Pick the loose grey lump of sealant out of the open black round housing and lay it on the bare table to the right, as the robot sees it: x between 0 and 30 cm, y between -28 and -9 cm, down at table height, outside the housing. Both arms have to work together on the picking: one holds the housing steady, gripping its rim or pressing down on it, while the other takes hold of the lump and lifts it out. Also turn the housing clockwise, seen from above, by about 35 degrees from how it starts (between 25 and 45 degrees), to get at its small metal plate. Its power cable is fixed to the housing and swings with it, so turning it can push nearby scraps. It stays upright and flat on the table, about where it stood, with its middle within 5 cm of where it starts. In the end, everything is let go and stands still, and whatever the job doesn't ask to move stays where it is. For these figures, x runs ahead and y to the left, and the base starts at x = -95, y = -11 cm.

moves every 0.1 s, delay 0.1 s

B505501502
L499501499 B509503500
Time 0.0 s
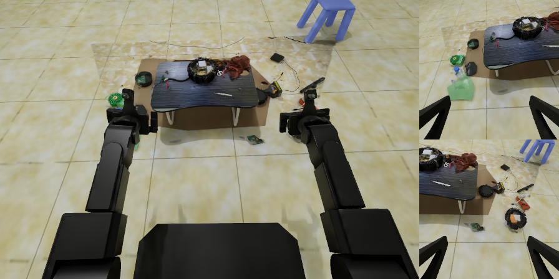C560 R577630351508555583599486500099e583606234 L440627351491552585599515501099e434607234

L499502499 B514504499
L499502499 B518505499
L499502499 B519506499
L499502499 B520506499
B520506499
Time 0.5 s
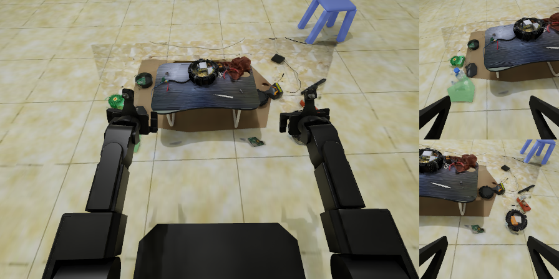C560 R577630351508555583599486500099e583606234 L440627351491552585599515501099e434607234

B520506499
B520506499
B520507499
B520507499
B519507499
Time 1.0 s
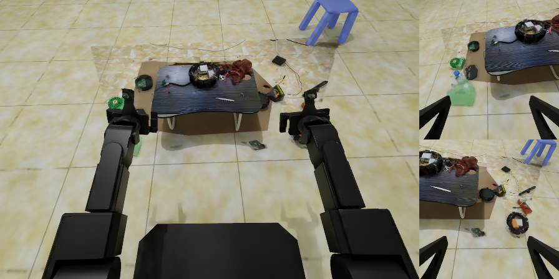C560 R577630351508555583599486500099e583606234 L440627351491552585599515501099e434607233

B519506498
B519506498
B520506498
B520506499
B520506499
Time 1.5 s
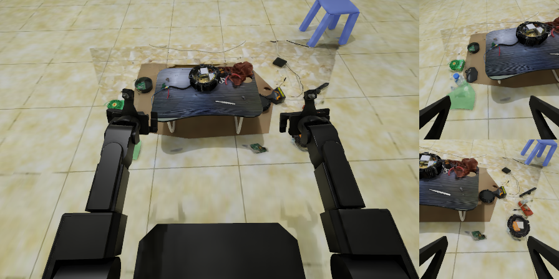C560 R577630351508555583599486500099e583606234 L440627351491552585599515501099e434607233

B520506499
B520506498
B519507498
B519507499
B519507499
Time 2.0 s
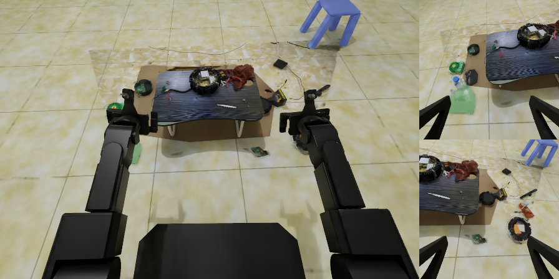C560 R577630351508555583599486500099e583606234 L440627351491552585599515501099e434607234

B520506499
B520506498
B520506498
B520506499
B520506499
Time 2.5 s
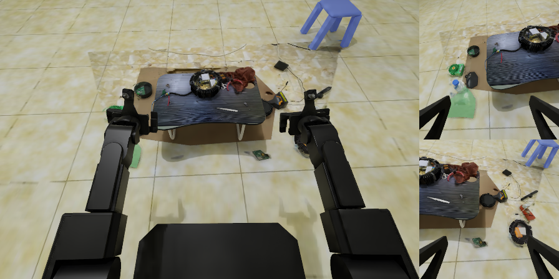C560 R577630351508555583599486500099e583606234 L440627351491552585599515501099e434607233

B519506499
B519506499
B519506498
B520507498
B520507499
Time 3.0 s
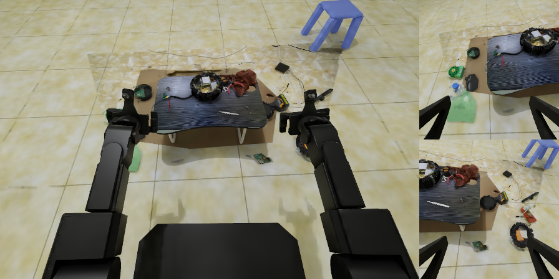C560 R577630351508555583599486500099e583606234 L440627351491552585599515501099e434607233

B520507499
B520506499
B520506498
B519506498
B519506498
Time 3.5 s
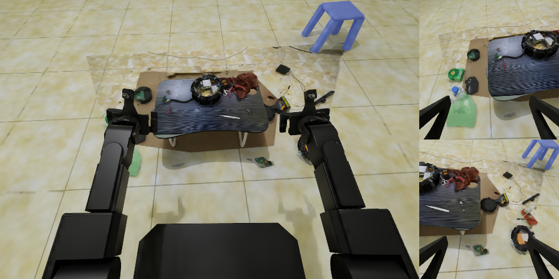C560 R577630351508555583599486500099e583606234 L440627351491552585599515501099e434607233

B519506499
B519506499
B520506499
B520507499
B520507499
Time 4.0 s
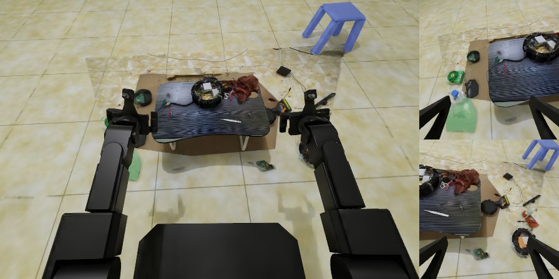C560 R577630351508555583599486500099e583606234 L440627351491552585599515501099e434607233

B520507499
B520506498
B520506498
B520506498
B519506499
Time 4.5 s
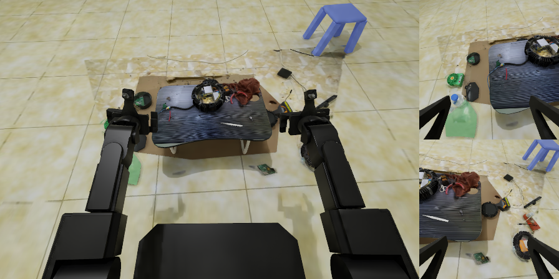C560 R577630351508555583599486500099e583606234 L440627351491552585599515501099e434607233

B519506499
B519506499
B519506499
B520507498
B520507498
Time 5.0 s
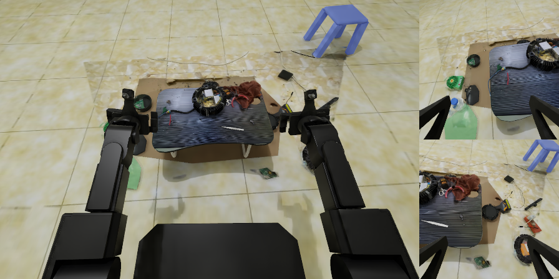C560 R577630351508555583599486500099e583606234 L440627351491552585599515501099e434607234

B520507498
B520506499
B520506499
B520506499
B519506499
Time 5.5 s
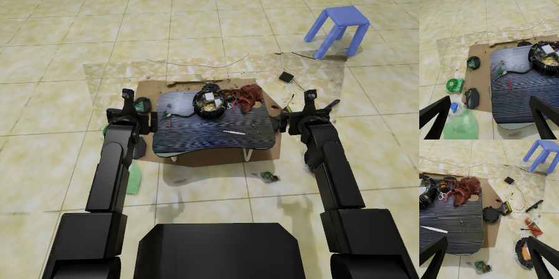C560 R577630351508555583599486500099e583606234 L440627351491552585599515501099e434607233

B519507499
B519507498
B519507498
B520506498
B520506499
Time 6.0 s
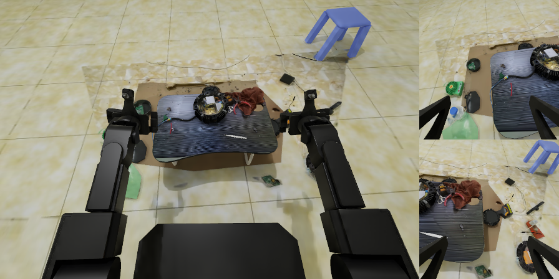C560 R577630351508555583599486500099e583606234 L440627351491552585599515501099e434607233

B520506499
B520506499
B520506499
B520506498
B519506498
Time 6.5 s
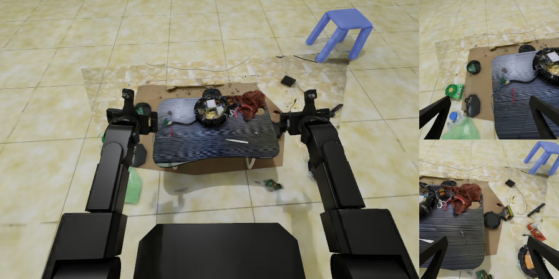C560 R577630351508555583599486500099e583606234 L440627351491552585599515501099e434607233

B519507499
B519507499
B519507499
B520506499
B520506498
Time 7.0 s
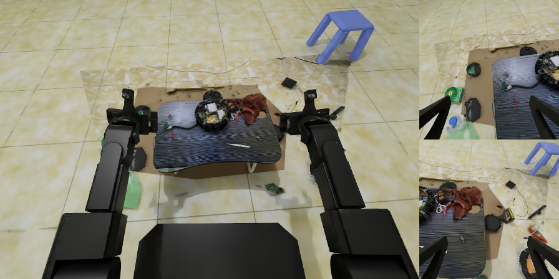C560 R577630351508555583599486500099e583606234 L440627351491552585599515501099e434607234

B520506498
B520506498
B520506499
B520506499
B519506499
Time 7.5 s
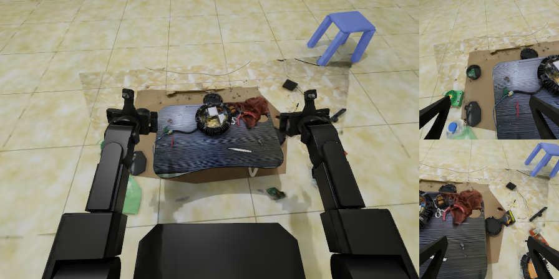C560 R577630351508555583599486500099e583606234 L440627351491552585599515501099e434607233

B519507498
B519507498
B519507499
B520506499
B520506499
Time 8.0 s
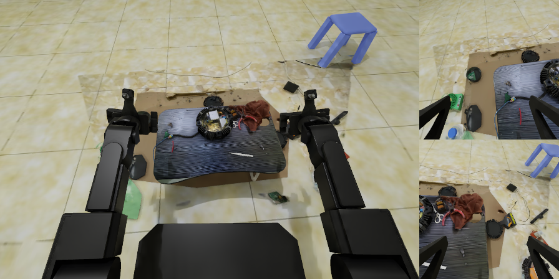C560 R577630351508555583599486500099e583606234 L440627351491552585599515501099e434607234

B520506498
B520506498
B520506498
B520506499
B519507499
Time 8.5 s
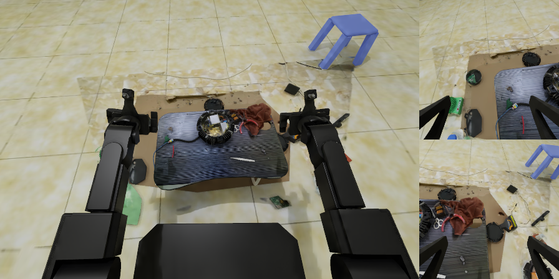C560 R577630351508555583599486500099e583606234 L440627351491552585599515501099e434607233

B519507499
B519507498
B519506498
B520506499
B520506499
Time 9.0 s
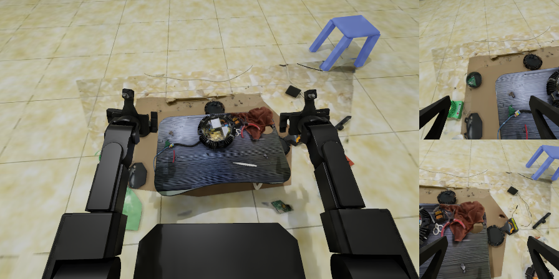C560 R577630351508555583599486500099e583606234 L440627351491552585599515501099e434607234

B520506498
B520506498
B520506499
B519507499
B519507499
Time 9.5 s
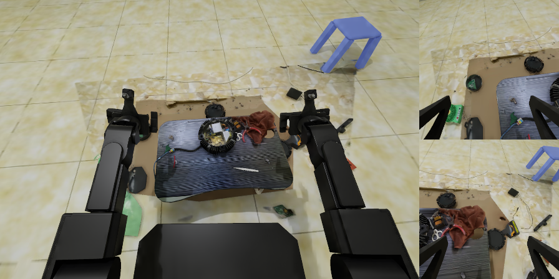C560 R577630351508555583599486500099e583606234 L440627351491552585599515501099e434607233

B519507498
B520506498
B520506499
B520506499
B520506499
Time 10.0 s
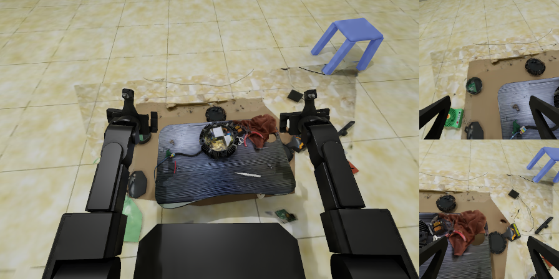C560 R577630351508555583599486500099e583606234 L440627351491552585599515501099e434607233

B519506498
B519506498
B519507499
B519507499
B520507499
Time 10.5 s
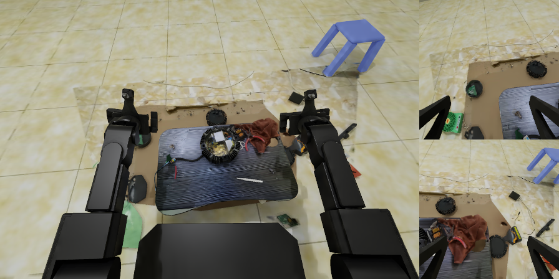C560 R577630351508555583599486500099e583606234 L440627351491552585599515501099e434607233

B520506498
B515505499
B510503499
B505502500
hold
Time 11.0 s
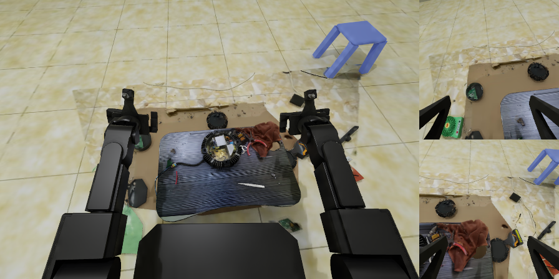C560 R577630351508555583599486500099e583606234 L440627351491552585599515501099e434607233

hold
hold
R487501497497498500460 L511502500497503497460
R475501495494497500460 L522504500493505495460
R456499492491494501460 L536504502490508492467
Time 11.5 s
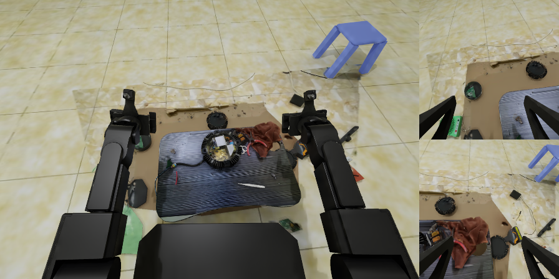C560 R577632350508558581599485501074e582606234 L441629350493556583599514499076e434607234

R438497491489492502460 L550502506489511489487
R426495490487490503474 L562501508487513487500
R423493491486490503491 L565505506484514486500
R423492492487489502500 L565508505483514487500
R422493490487489503500 L565508506484514487500
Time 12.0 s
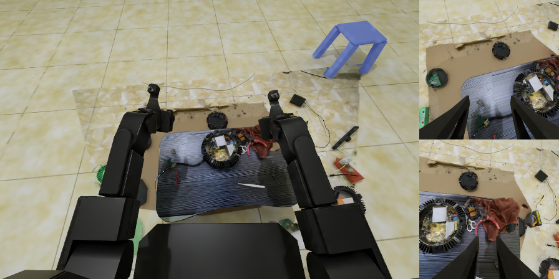C560 R547634343497579562598490517021e572608239 L466633350522574563597490478051e440606243

R429495490487491502500 L561507505485513487500
R434497491487491502500e474496525 L555508504485512489500
R448499494490493501500e485494524 L543507503488509491500
R460501495492494501500 L535505504491507493500
R479503496495497500500 L520503502495504496500
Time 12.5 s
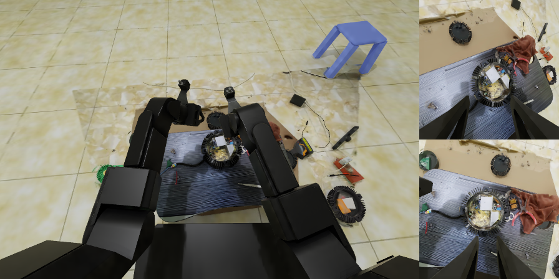C560 R518632338488590543595498531022e559607248 L491636351548580537587464465051e448604256

R487500499 L510501502e499497508
R496500500 L505499501e497498504
R497500501 L502499501
R497500501 L500498503
R497500501 L500498503
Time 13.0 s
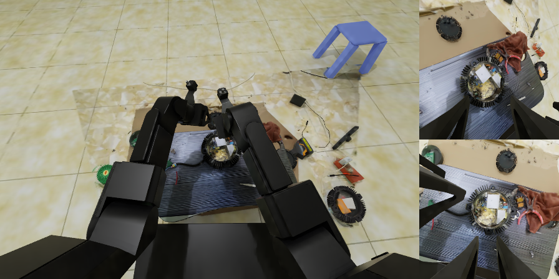C560 R514633337487591540594499533022e557607250 L497637350551579533584460464051e450603259

R497499501 L500498503
R498499500 L500499502
R498500500
hold
hold
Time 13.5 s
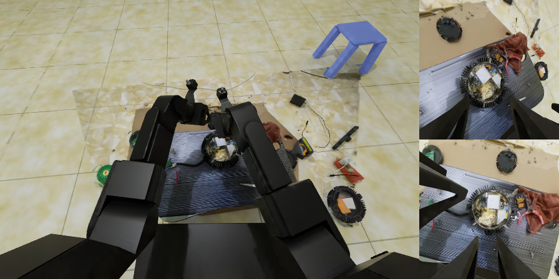C560 R514633337487591540594499533022e557607250 L497637351551579533584461464051e450603260

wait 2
R500507500e501507499 L499507500e499507500
R500514500e501514499 L499514500e499514500
R500520500e501521499 L499521500e499521500
R500526500e501527499 L499527500e499527500
R500531500e500531499 L499531500e499531500
R501535500e501535499 L499535500e500535500
R501538499e501539499 L499538500e500539500
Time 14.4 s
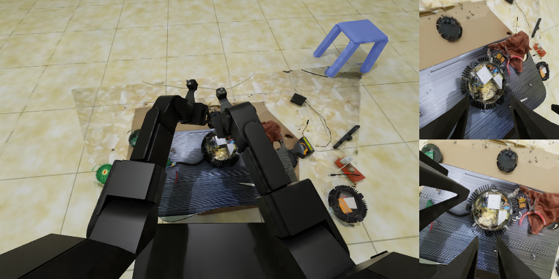C560 R513633338487591540594499534022e557606250 L497637351551579533584461464051e450603260

R502540498e501543499 L499539499e500543500
R502541498e501547499 L499538500e500547500
R502542498e501551500 L500538500e499550500
R502542496e501555500 L501538500e499554500
R502542496e501559500 L501538500e498558501
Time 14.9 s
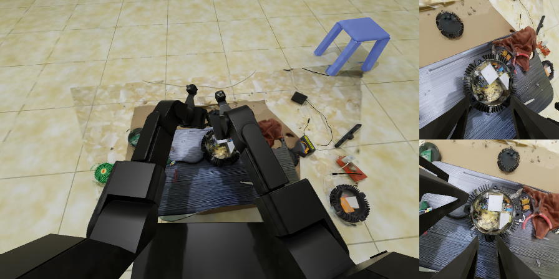C560 R513637338486590541594499534022e557606250 L496643351551580533585461464051e450603260

R502543496e501563500 L500538501e497562501
R502544495e501566501 L501538500e497566500
R504537495e502563501 L502530500e497563500
R505530495e502560501 L504523499e497560500
R504531497e503564502 L505524501e497564500
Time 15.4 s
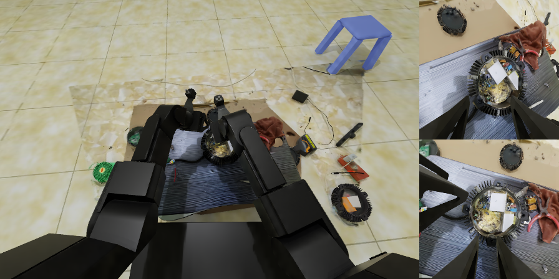C560 R512641338486591540594499535022e556607250 L494647351550580532585462464051e450603260

R504529498e502561502 L505523501e497561500
R504533497e503565502 L505527500e497565500
R504530498e503562502 L505524501e497562500
R504534497e502566502 L505528500e497566500
R504530497e502563502 L505525501e497563500
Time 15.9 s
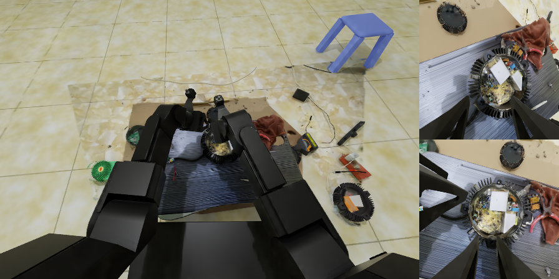C560 R512641338486591540594499535022e556607250 L494647351550580532585462464051e450603260

R504527497e502560502 L505521500e497560500
R504531497e502564502 L505525501e497564500
R504529498e503561502 L505523501e497561500
R504533497e502565502 L505527500e497565500
R504530498e502562502 L505524501e497562500
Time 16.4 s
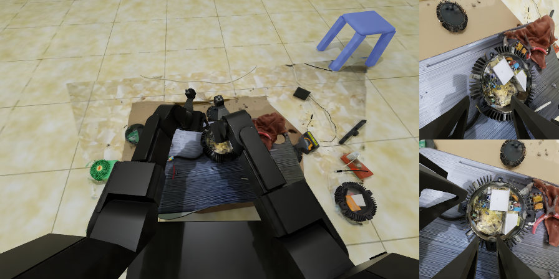C560 R512641338486591540594499535022e556607250 L494647351550581532585462464051e450603260

R504527497e502560502 L505522500e497560500
R504525498e503558502 L505519501e497558500
R504524498e502556502 L505518501e497556500
R503523498e502554502 L505517501e497554500
R503521499e502552502 L505518501e497552500
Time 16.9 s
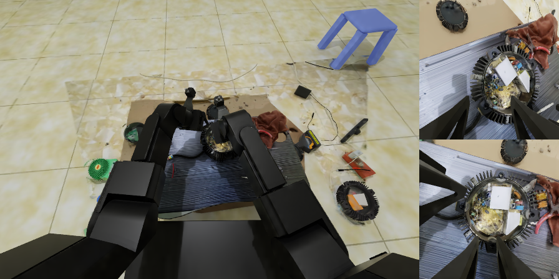C560 R512641337486591538594499535022e556607250 L494645351550580533585462465051e450603260

R503522499e503550502 L505519500e497550500
R503522500e503548502 L505519500e497548500
R504521500e502546502 L504519500e498547500
R504521500e503544501 L504519500e498545500
R503521500e502542501 L504519500e498543499
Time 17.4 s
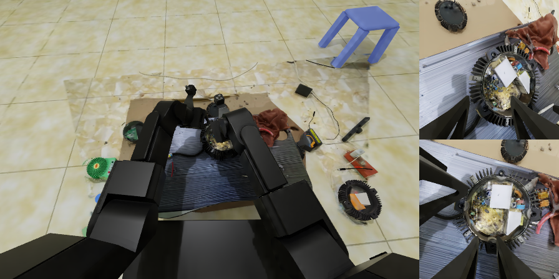C560 R512639337487591538594499534022e556607250 L495643351550580533585461464051e450603260

R504521500e503540501 L505519499e499541500
R504520501e503538501 L505519499e499539499
R505520501e503536501 L504519499e500537499
R504520501e502534501 L503520499e500535499
R504519502e502532501 L503520499e500533499
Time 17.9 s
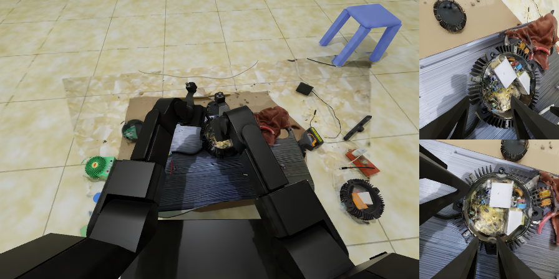C560 R513636337487592538594500534022e556607250 L496640351551580533585461464051e450602260

R504519502e502530501 L503520499e500531499
R504519503e503528501 L503520499e500529499
R504519502e503527500 L502521499e500527499
R503519502e502525500 L501520499e500525499
R503518501e502522499 L500519499e500522499
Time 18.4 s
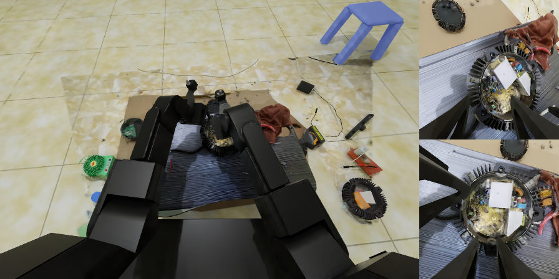C560 R513634337487592538594499534022e556606250 L497637351551580533585461464051e450602260

R503516501e502519499 L500517499e500519499
R503513501e502516499 L500514499e500516499
R503510501e503513499 L500511499e500513499
R503507501e502510499 L500508499e500510499
R503504501 L500505499
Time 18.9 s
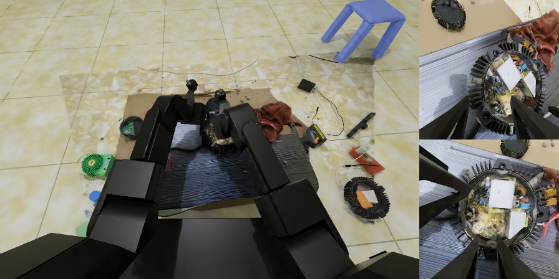C560 R513634337487591538594500534022e556606250 L497637351551579533585461464051e450602260

R504502500 L500503498
R503501500 L500502498
R503500500 L499502498
R503500500 L500502498
R503500501 L500502498
R503500500 L500502499
R503500500 L500502499
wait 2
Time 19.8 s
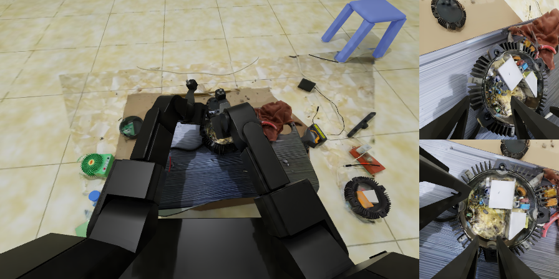C560 R513633337487591539594500534022e556606250 L497637351551579533585461464051e450602260

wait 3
R496512505 L499510503
R494521508500499501500 L499516506
R496525505 L497521504
R497522504e510497512 L496517507
R495517505e511496515 L497512510
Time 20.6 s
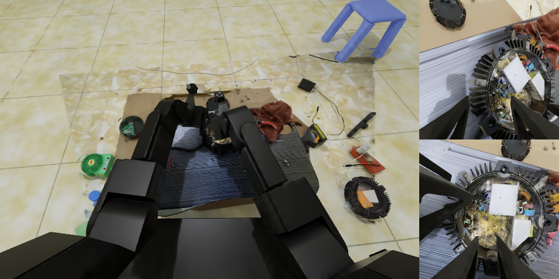C560 R511638339485590540594501533022e556606251 L497642352552579533584459464051e449602261

R498515506500498497500 L498512508
R502515502 L499511505
R501514500 L499510504
R499511502 L499508505e494495510
R499511503e509496511 L499507506e493494511
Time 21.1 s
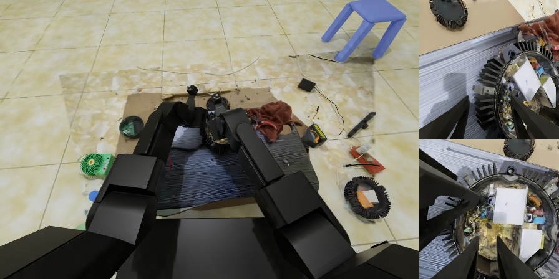C560 R510643342485590540594501534022e558605255 L497647354552579533584459464051e449601264

R498509502e510496512 L498506506
R503509503500498497500 L499506506
R503510502 L501506505
R502509500 L501504504
R502506500 L501502503
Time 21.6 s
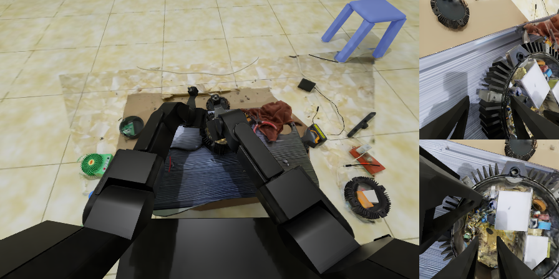C560 R509645343484590540594501534022e560604258 L497649356551579533585460464051e447599267

R501504500 L501501503
R501504500 L501500503
R502503500 L501499503
R502503500 L501499503
R501502500 L501499503
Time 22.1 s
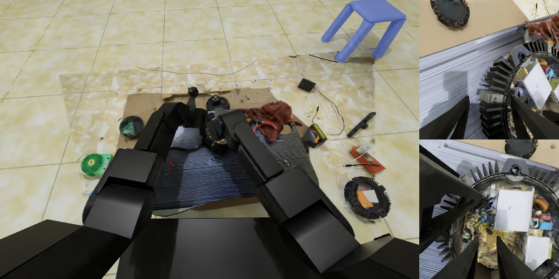C560 R509646343485590540594501535022e560603258 L497649356551579533585460464051e447599267

hold
hold
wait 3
L500501500500499500494
L500501500500499500494
L501501500500500500489
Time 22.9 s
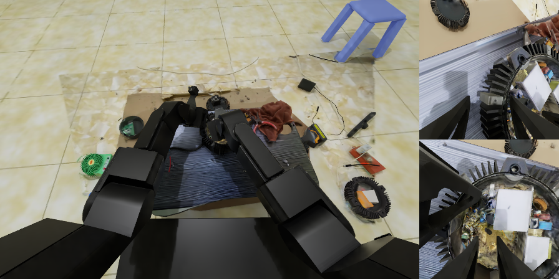C560 R509646343485591540594500535022e560603258 L497649357551579533585461464048e448598268

L500501500500500500489
L500501500500499500489
L498502500500499500489
L499502499499499500489
L499503499499500500494
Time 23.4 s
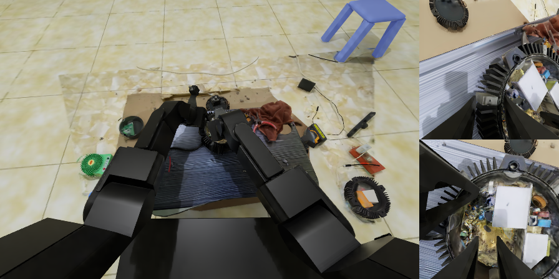C560 R509646343485591540594500535022e560603258 L497649357551579533584460464035e448598268

L500502499500500500494
L499503499500500501494
L500502499500500500505
L500502499
L500502499
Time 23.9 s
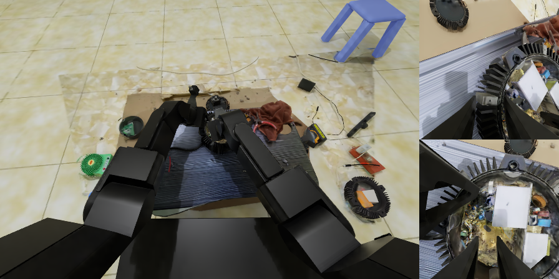C560 R509646343485591540594500535022e560603259 L497649357551579533584460464035e448598268

L500502499
hold
R498505503
R498509505
R497511504
R497510501
R497509501499499500500e504497508
R495508502e505497510
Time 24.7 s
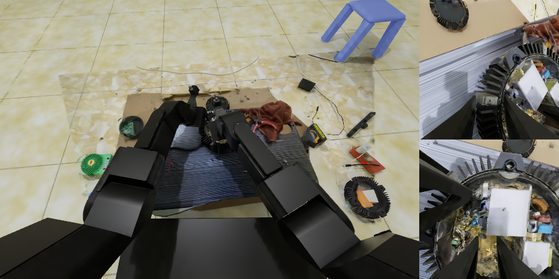C560 R509649344485591540594501534022e560603260 L497649357551579533584460464035e448598268

R499507504
R504508502
R503508501
R502505501
R501503501
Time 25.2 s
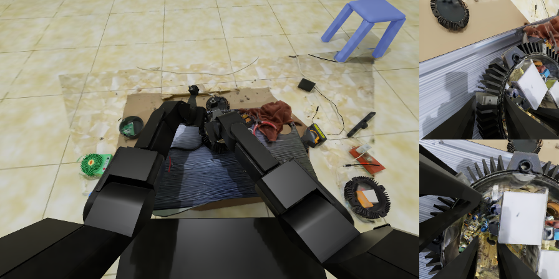C560 R507651345484591539593501536022e561601263 L497649357551579533585461464034e448598268

R501502500
R501502500
R501502500
R501502500
R501502500
R501502500
R501502500
R501502500
R501502500
R501502500
R500502500
R500502500500500500495
R500502500500500500495
R500502500500500500495
R501502499500500500495
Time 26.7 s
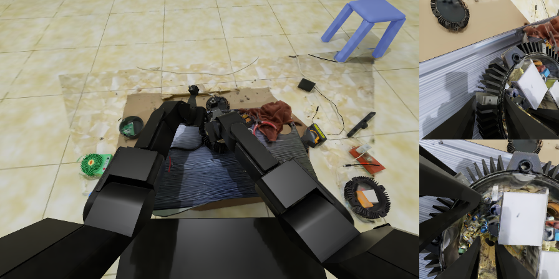C560 R507652346484590540593501536017e561601263 L497649357551579534585461464034e448598268

R501502499499500500495
R501502499499500500495
R501502500500500500495
R500502500500500500495
R501502499500500500495
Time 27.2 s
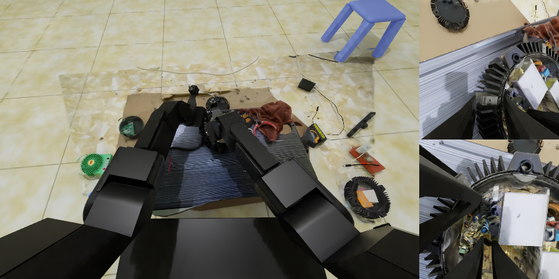C560 R507652346484590540593501536009e561601263 L497649357551579534585461464034e448598268

R501502499500500500495
R501502499500500500495
R501498498500500500507
R502494497
R503484494
R504477490
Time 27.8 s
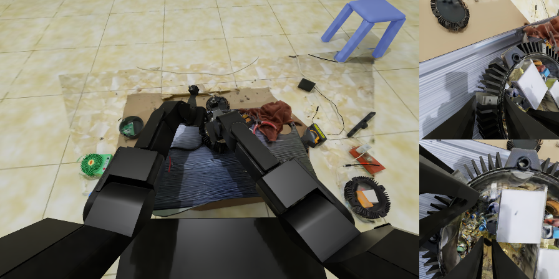C560 R509651345485591538593500536009e561601263 L497649357551579534585461464034e448598268

R500466488503499501500
R499459488503499502500e514503493
R496470494504499502500e510501498
R494484499504498502500
R492494499502498501500
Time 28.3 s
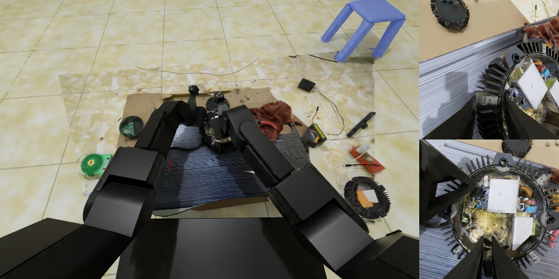C560 R512640340486591538594500534009e567602260 L497649357551579534585461464034e448598268

R493496499
R494497499
R494496499
R495497499
R496498499
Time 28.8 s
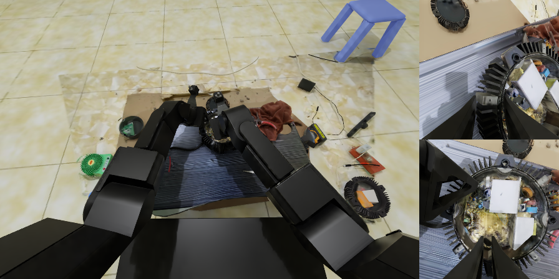C560 R511639340486591538594500535009e567602260 L497649357551579534585461464034e448598268

R498499499
hold
hold
hold
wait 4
R513498495 L500501500500500500516
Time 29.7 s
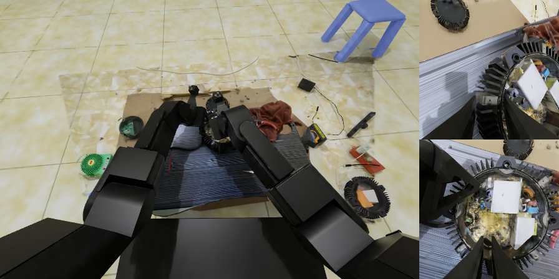C560 R511639340485591539594500535009e567602259 L497649357551579534585461464034e448598268

R527495489 L500501500500500500516
R533494489 L500501500500500500512
R535496490 L499497497
R534495491 L497492495
R534497492 L497491494
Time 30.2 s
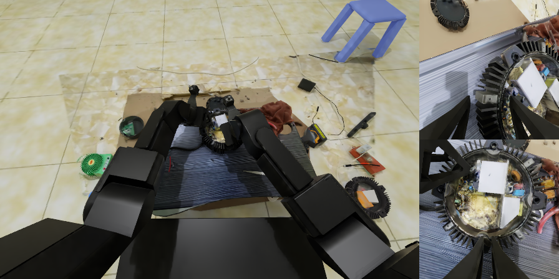C560 R520637334484591538593500537009e576603254 L497648357551580533585461464049e448599267

R536500490 L495492495503498504500
R536501489 L493491495504496509500
R534502491 L497491494505497509500
R535506491 L504489493506498508500
R534508491e529493484 L503490493505498509500e498505491
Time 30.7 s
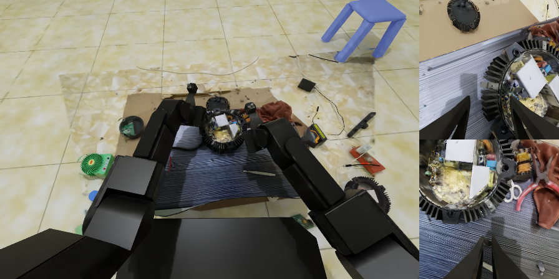C560 R535638327485591538593500537009e588602245 L493644355539583539591473467049e448601262

R534510491e527493485 L505491492504499507500e496503493
R533516491500500498500 L504490493505500509500
R528520492 L496491493505498511500
R528522492 L499493492504498508500
R525528495 L503500497504499506500
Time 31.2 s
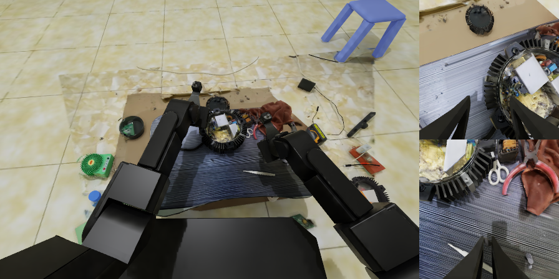C560 R547644323483590540592500539009e598600238 L493639353523585547595491471049e448603259

R518531497 L504506500503499505500
R515532496498502499500 L506510500501500504500
R513524497 L504511499500500503500
R510517498 L506512502
R507512500 L508512505e501497510
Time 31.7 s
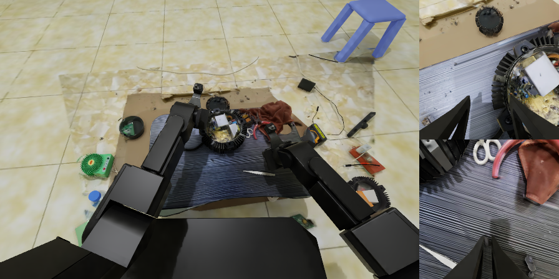C560 R552654321483590540592500538009e600599235 L491641353515585551596500473049e448603259

R505511500 L509513505e501496511
R505509500 L507508507
R505507501 L504510505
R505506501 L503512503
R504506501 L502515501
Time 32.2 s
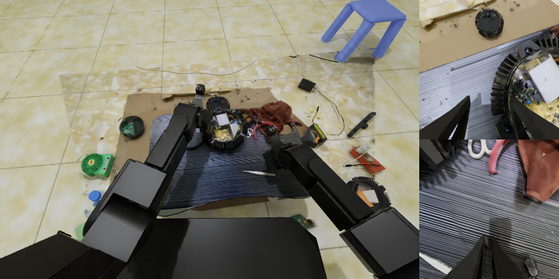C560 R553657321484590540593500538009e600599235 L492643356515584553596500473049e448602262

R504505501 L502516499497500501500
R504504501 L503516498497500501500
R505504502 L503517497497500501500
R505504502 L503517495496500501500e498498505
R503503501 L503517493495501501500e498499504
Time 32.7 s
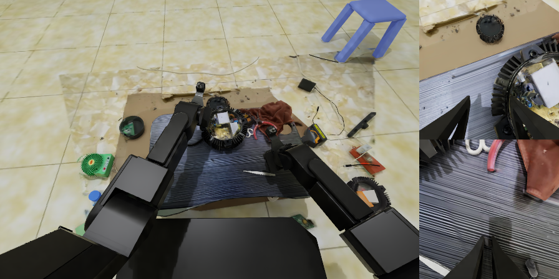C560 R554658321484590540593500538009e600599235 L493643359515582555597500474049e449601264

R502502501 L503516492496503502500
R502502501 L502515491496501502500
R502502501 L501515491496501502500
R502502502 L502515491496501501500
R502502501 L502515491496501501500
R502502501 L502515491496501501500
R502502502 L502515491496501502500
R502502501 L502515491496501502500
R502502501 L502516491496501501500
R501502501 L501515491496501501500
R501502501 L501516491496501502500
R502503500 L502515491496501502500
R502503500499500500515 L501510493497501501500
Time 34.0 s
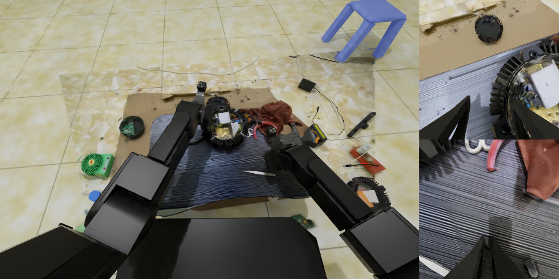C560 R554658321484590540593500538009e600599235 L494643360516582555596499474049e449600265

R501503500499500500515 L500504495497501501500
R501497497500500500510 L500499497
R501491494 L499494501500501501500
R501478490 L503492501501504500500
R502468486 L507493498500508500500
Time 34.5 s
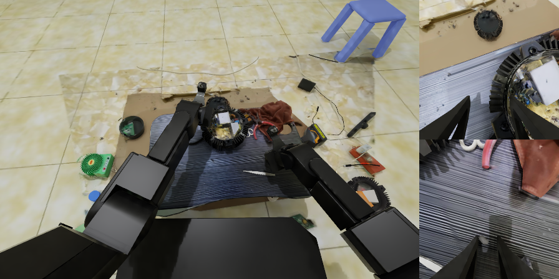C560 R555658320485591538593500537023e601599235 L494643358515584552596499472049e449600265

R503462489 L507496498500509501500
R502463494504500502500 L505498499501507501500
R500469493503499502500 L504498500501505500500
R500476494 L503497501501504500500
R501479496 L502497502e494497506
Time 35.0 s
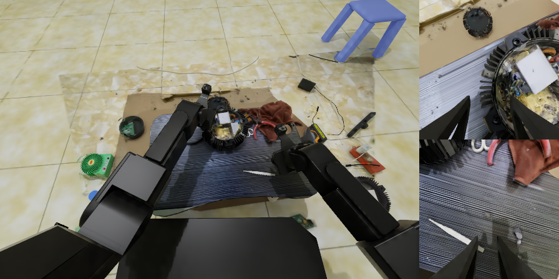C560 R557646314485591537593500538023e605597229 L497644356521585548592499462049e447600265

R500482496 L500496503e494497506
R500484496 L499494506
R501486496 L500492508
R501487497 L501492507
R501487497 L501495504
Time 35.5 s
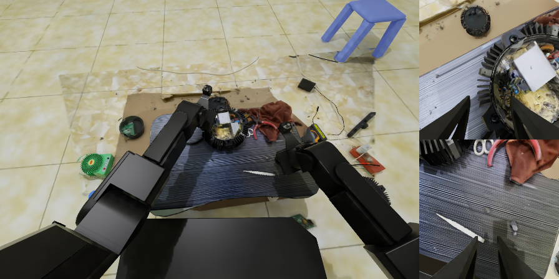C560 R558640312485591538593500538023e607596228 L497644355521585548592500460049e445599266

R500487497 L500499502
R500489498
R499491499
R499493499
R499494499 L499502499
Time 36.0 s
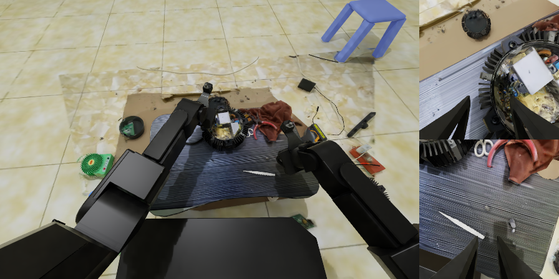C560 R558638312485591538593500538023e608595227 L498643356521585549591500460049e445599267

R500494499
R500495499
R500496500
hold
hold
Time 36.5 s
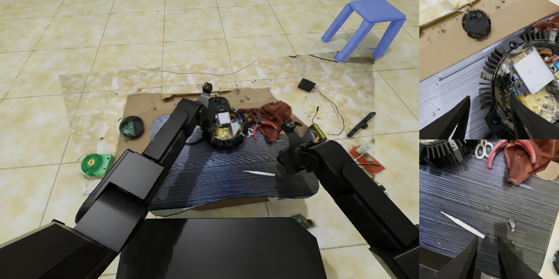C560 R558637311484591539593500538023e608595227 L497643356521585549592500460049e445599267

hold
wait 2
L502506505
L504510508
L504512508
L505510507
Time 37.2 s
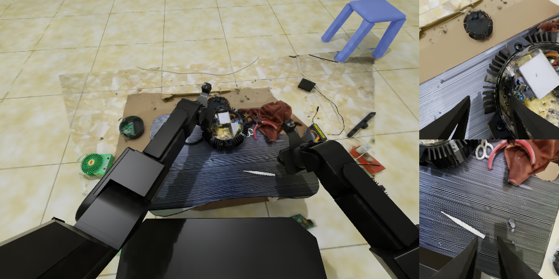C560 R558636311484591539593500538023e609595226 L496644358520584550592501461049e445598268

L507508506
L509508505
L509507504
L509508503
L509508503
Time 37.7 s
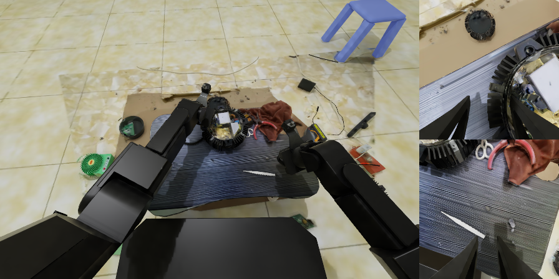C560 R558636311484591539593500538023e609595226 L496648361520585550592501461050e446596271

L508506502
L507504501
L506502500
L506502500
L506501500
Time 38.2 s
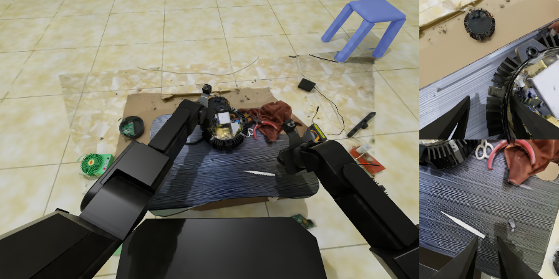C560 R558636311484591539593500538023e609595226 L497649362520585549592501461050e447596272

L506501500
L506500500
L505499501
L503500501
hold
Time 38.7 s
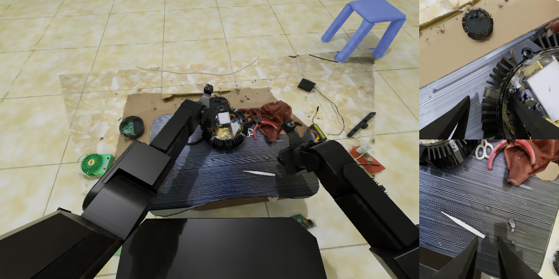C560 R558636311484591539593500538023e609595226 L498649362521585549592501460050e448596272

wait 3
L500501500500500500492
L500501500500500500492
L500501500500499500485
L500501500500500500485
L500501500499500500485
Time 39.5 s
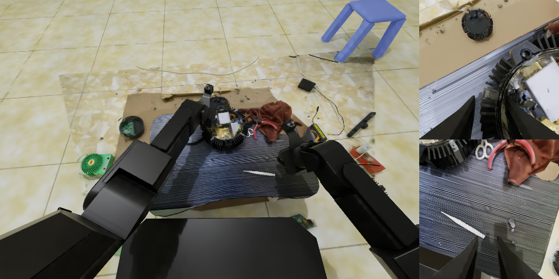C560 R558636311484591539593500538023e609595226 L499649362521585549592500460033e448596272

L497502501500499501485
L497501501500499500485
L498502500499500500492
L498501501500500500492
L497501499500502500492
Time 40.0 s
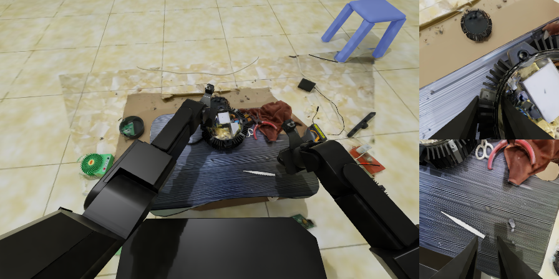C560 R558636311484591539593500538023e609595226 L499649362521585549592500460027e449596272

L498501497500505500490
L500500495500509500490
L499501493500510500490
L498501492500510500490
L498501492500511500490
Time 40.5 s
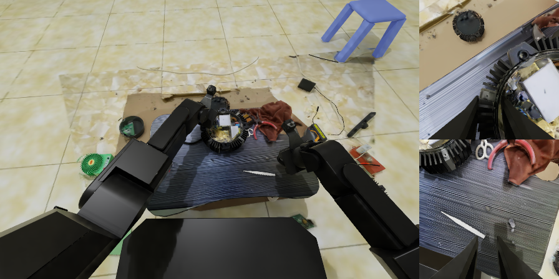C560 R558636311484591539593500538023e609595226 L500649360527585546586500449027e446595273

L498501491501512500490
L497501491501511501490
L497502494500507501490
L497502494500507500490
L498501493500509500490
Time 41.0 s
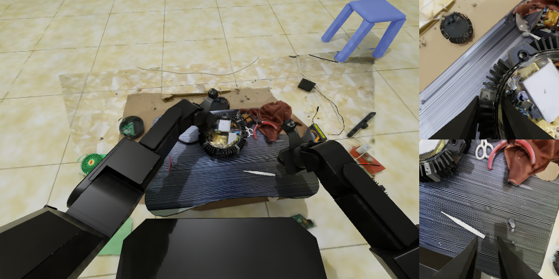C560 R558636311484591539593500538023e609595226 L501649357534585541576500435027e441594273

L498501493500508500490
L498501494500507500490
L498501496500504501490
L497501498
L498500499
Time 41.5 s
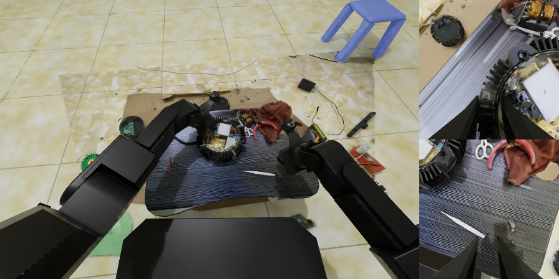C560 R558636311484591539593500538023e609595226 L501649354538585537569500428027e439593274

L498501499
L498501499
L497501499
L498501499
L498501500
L498501500
L498501500
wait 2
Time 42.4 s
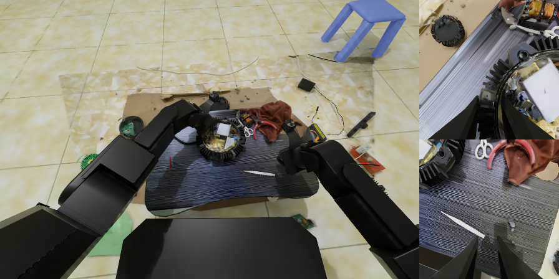C560 R558636311484591539593500538023e609595226 L501649354538585537569500427027e438593274

hold
hold
L500501500500500499524
L500501500500500499524
L501502499500500500517
L503502498
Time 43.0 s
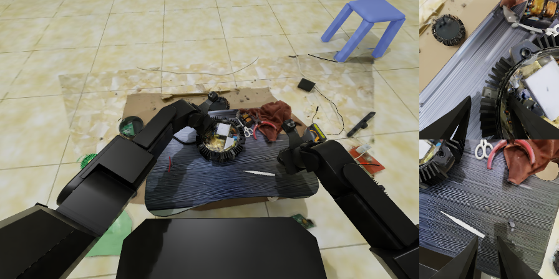C560 R558636311484591539593500538023e609595226 L500649354538585537569501428048e438592274

L504501498
L504501499
L504501500
L499495497
L494490494
L492478490
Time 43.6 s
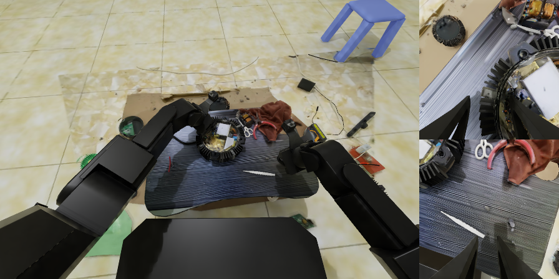C560 R558636311484591539593500538023e609595226 L500647354538585537568501427049e437592274

L483475485
L478470487
L478466492
L473468504
L468474512
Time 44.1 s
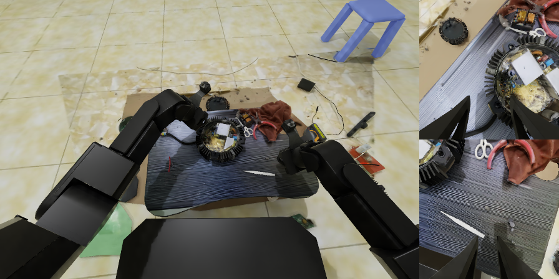C560 R558636311484591539593500538023e609595226 L493633349539585536568500427049e429593268

L477487511
L488492511
L498496506
L499498503
L500498503
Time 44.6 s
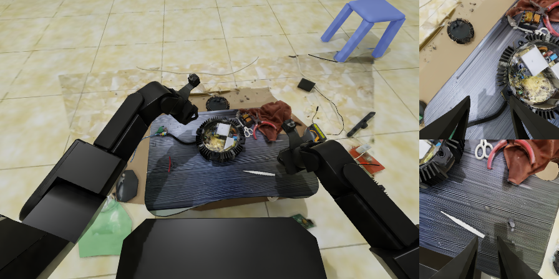C560 R558636311484591539593500538023e609595226 L486629351539585537569500427049e424591268

L500498503
L499498503
L499498503
L500499502
hold
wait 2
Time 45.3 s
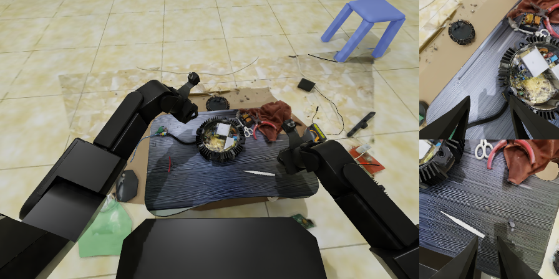C560 R558636311484591539593500538023e609595226 L486628352539584537569501427049e424591269

hold
hold
hold
hold
hold
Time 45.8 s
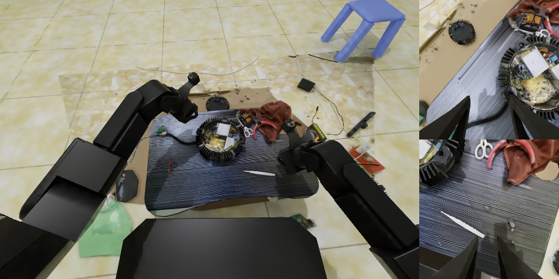C560 R558636311484591539593500538023e609595226 L486628352539584537569501427049e424591269

hold
L499502500
hold
hold
hold
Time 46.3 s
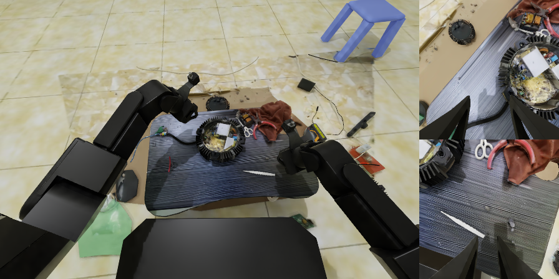C560 R558636311484591539593500538023e609595226 L486628352539584537569501427049e424591269

done
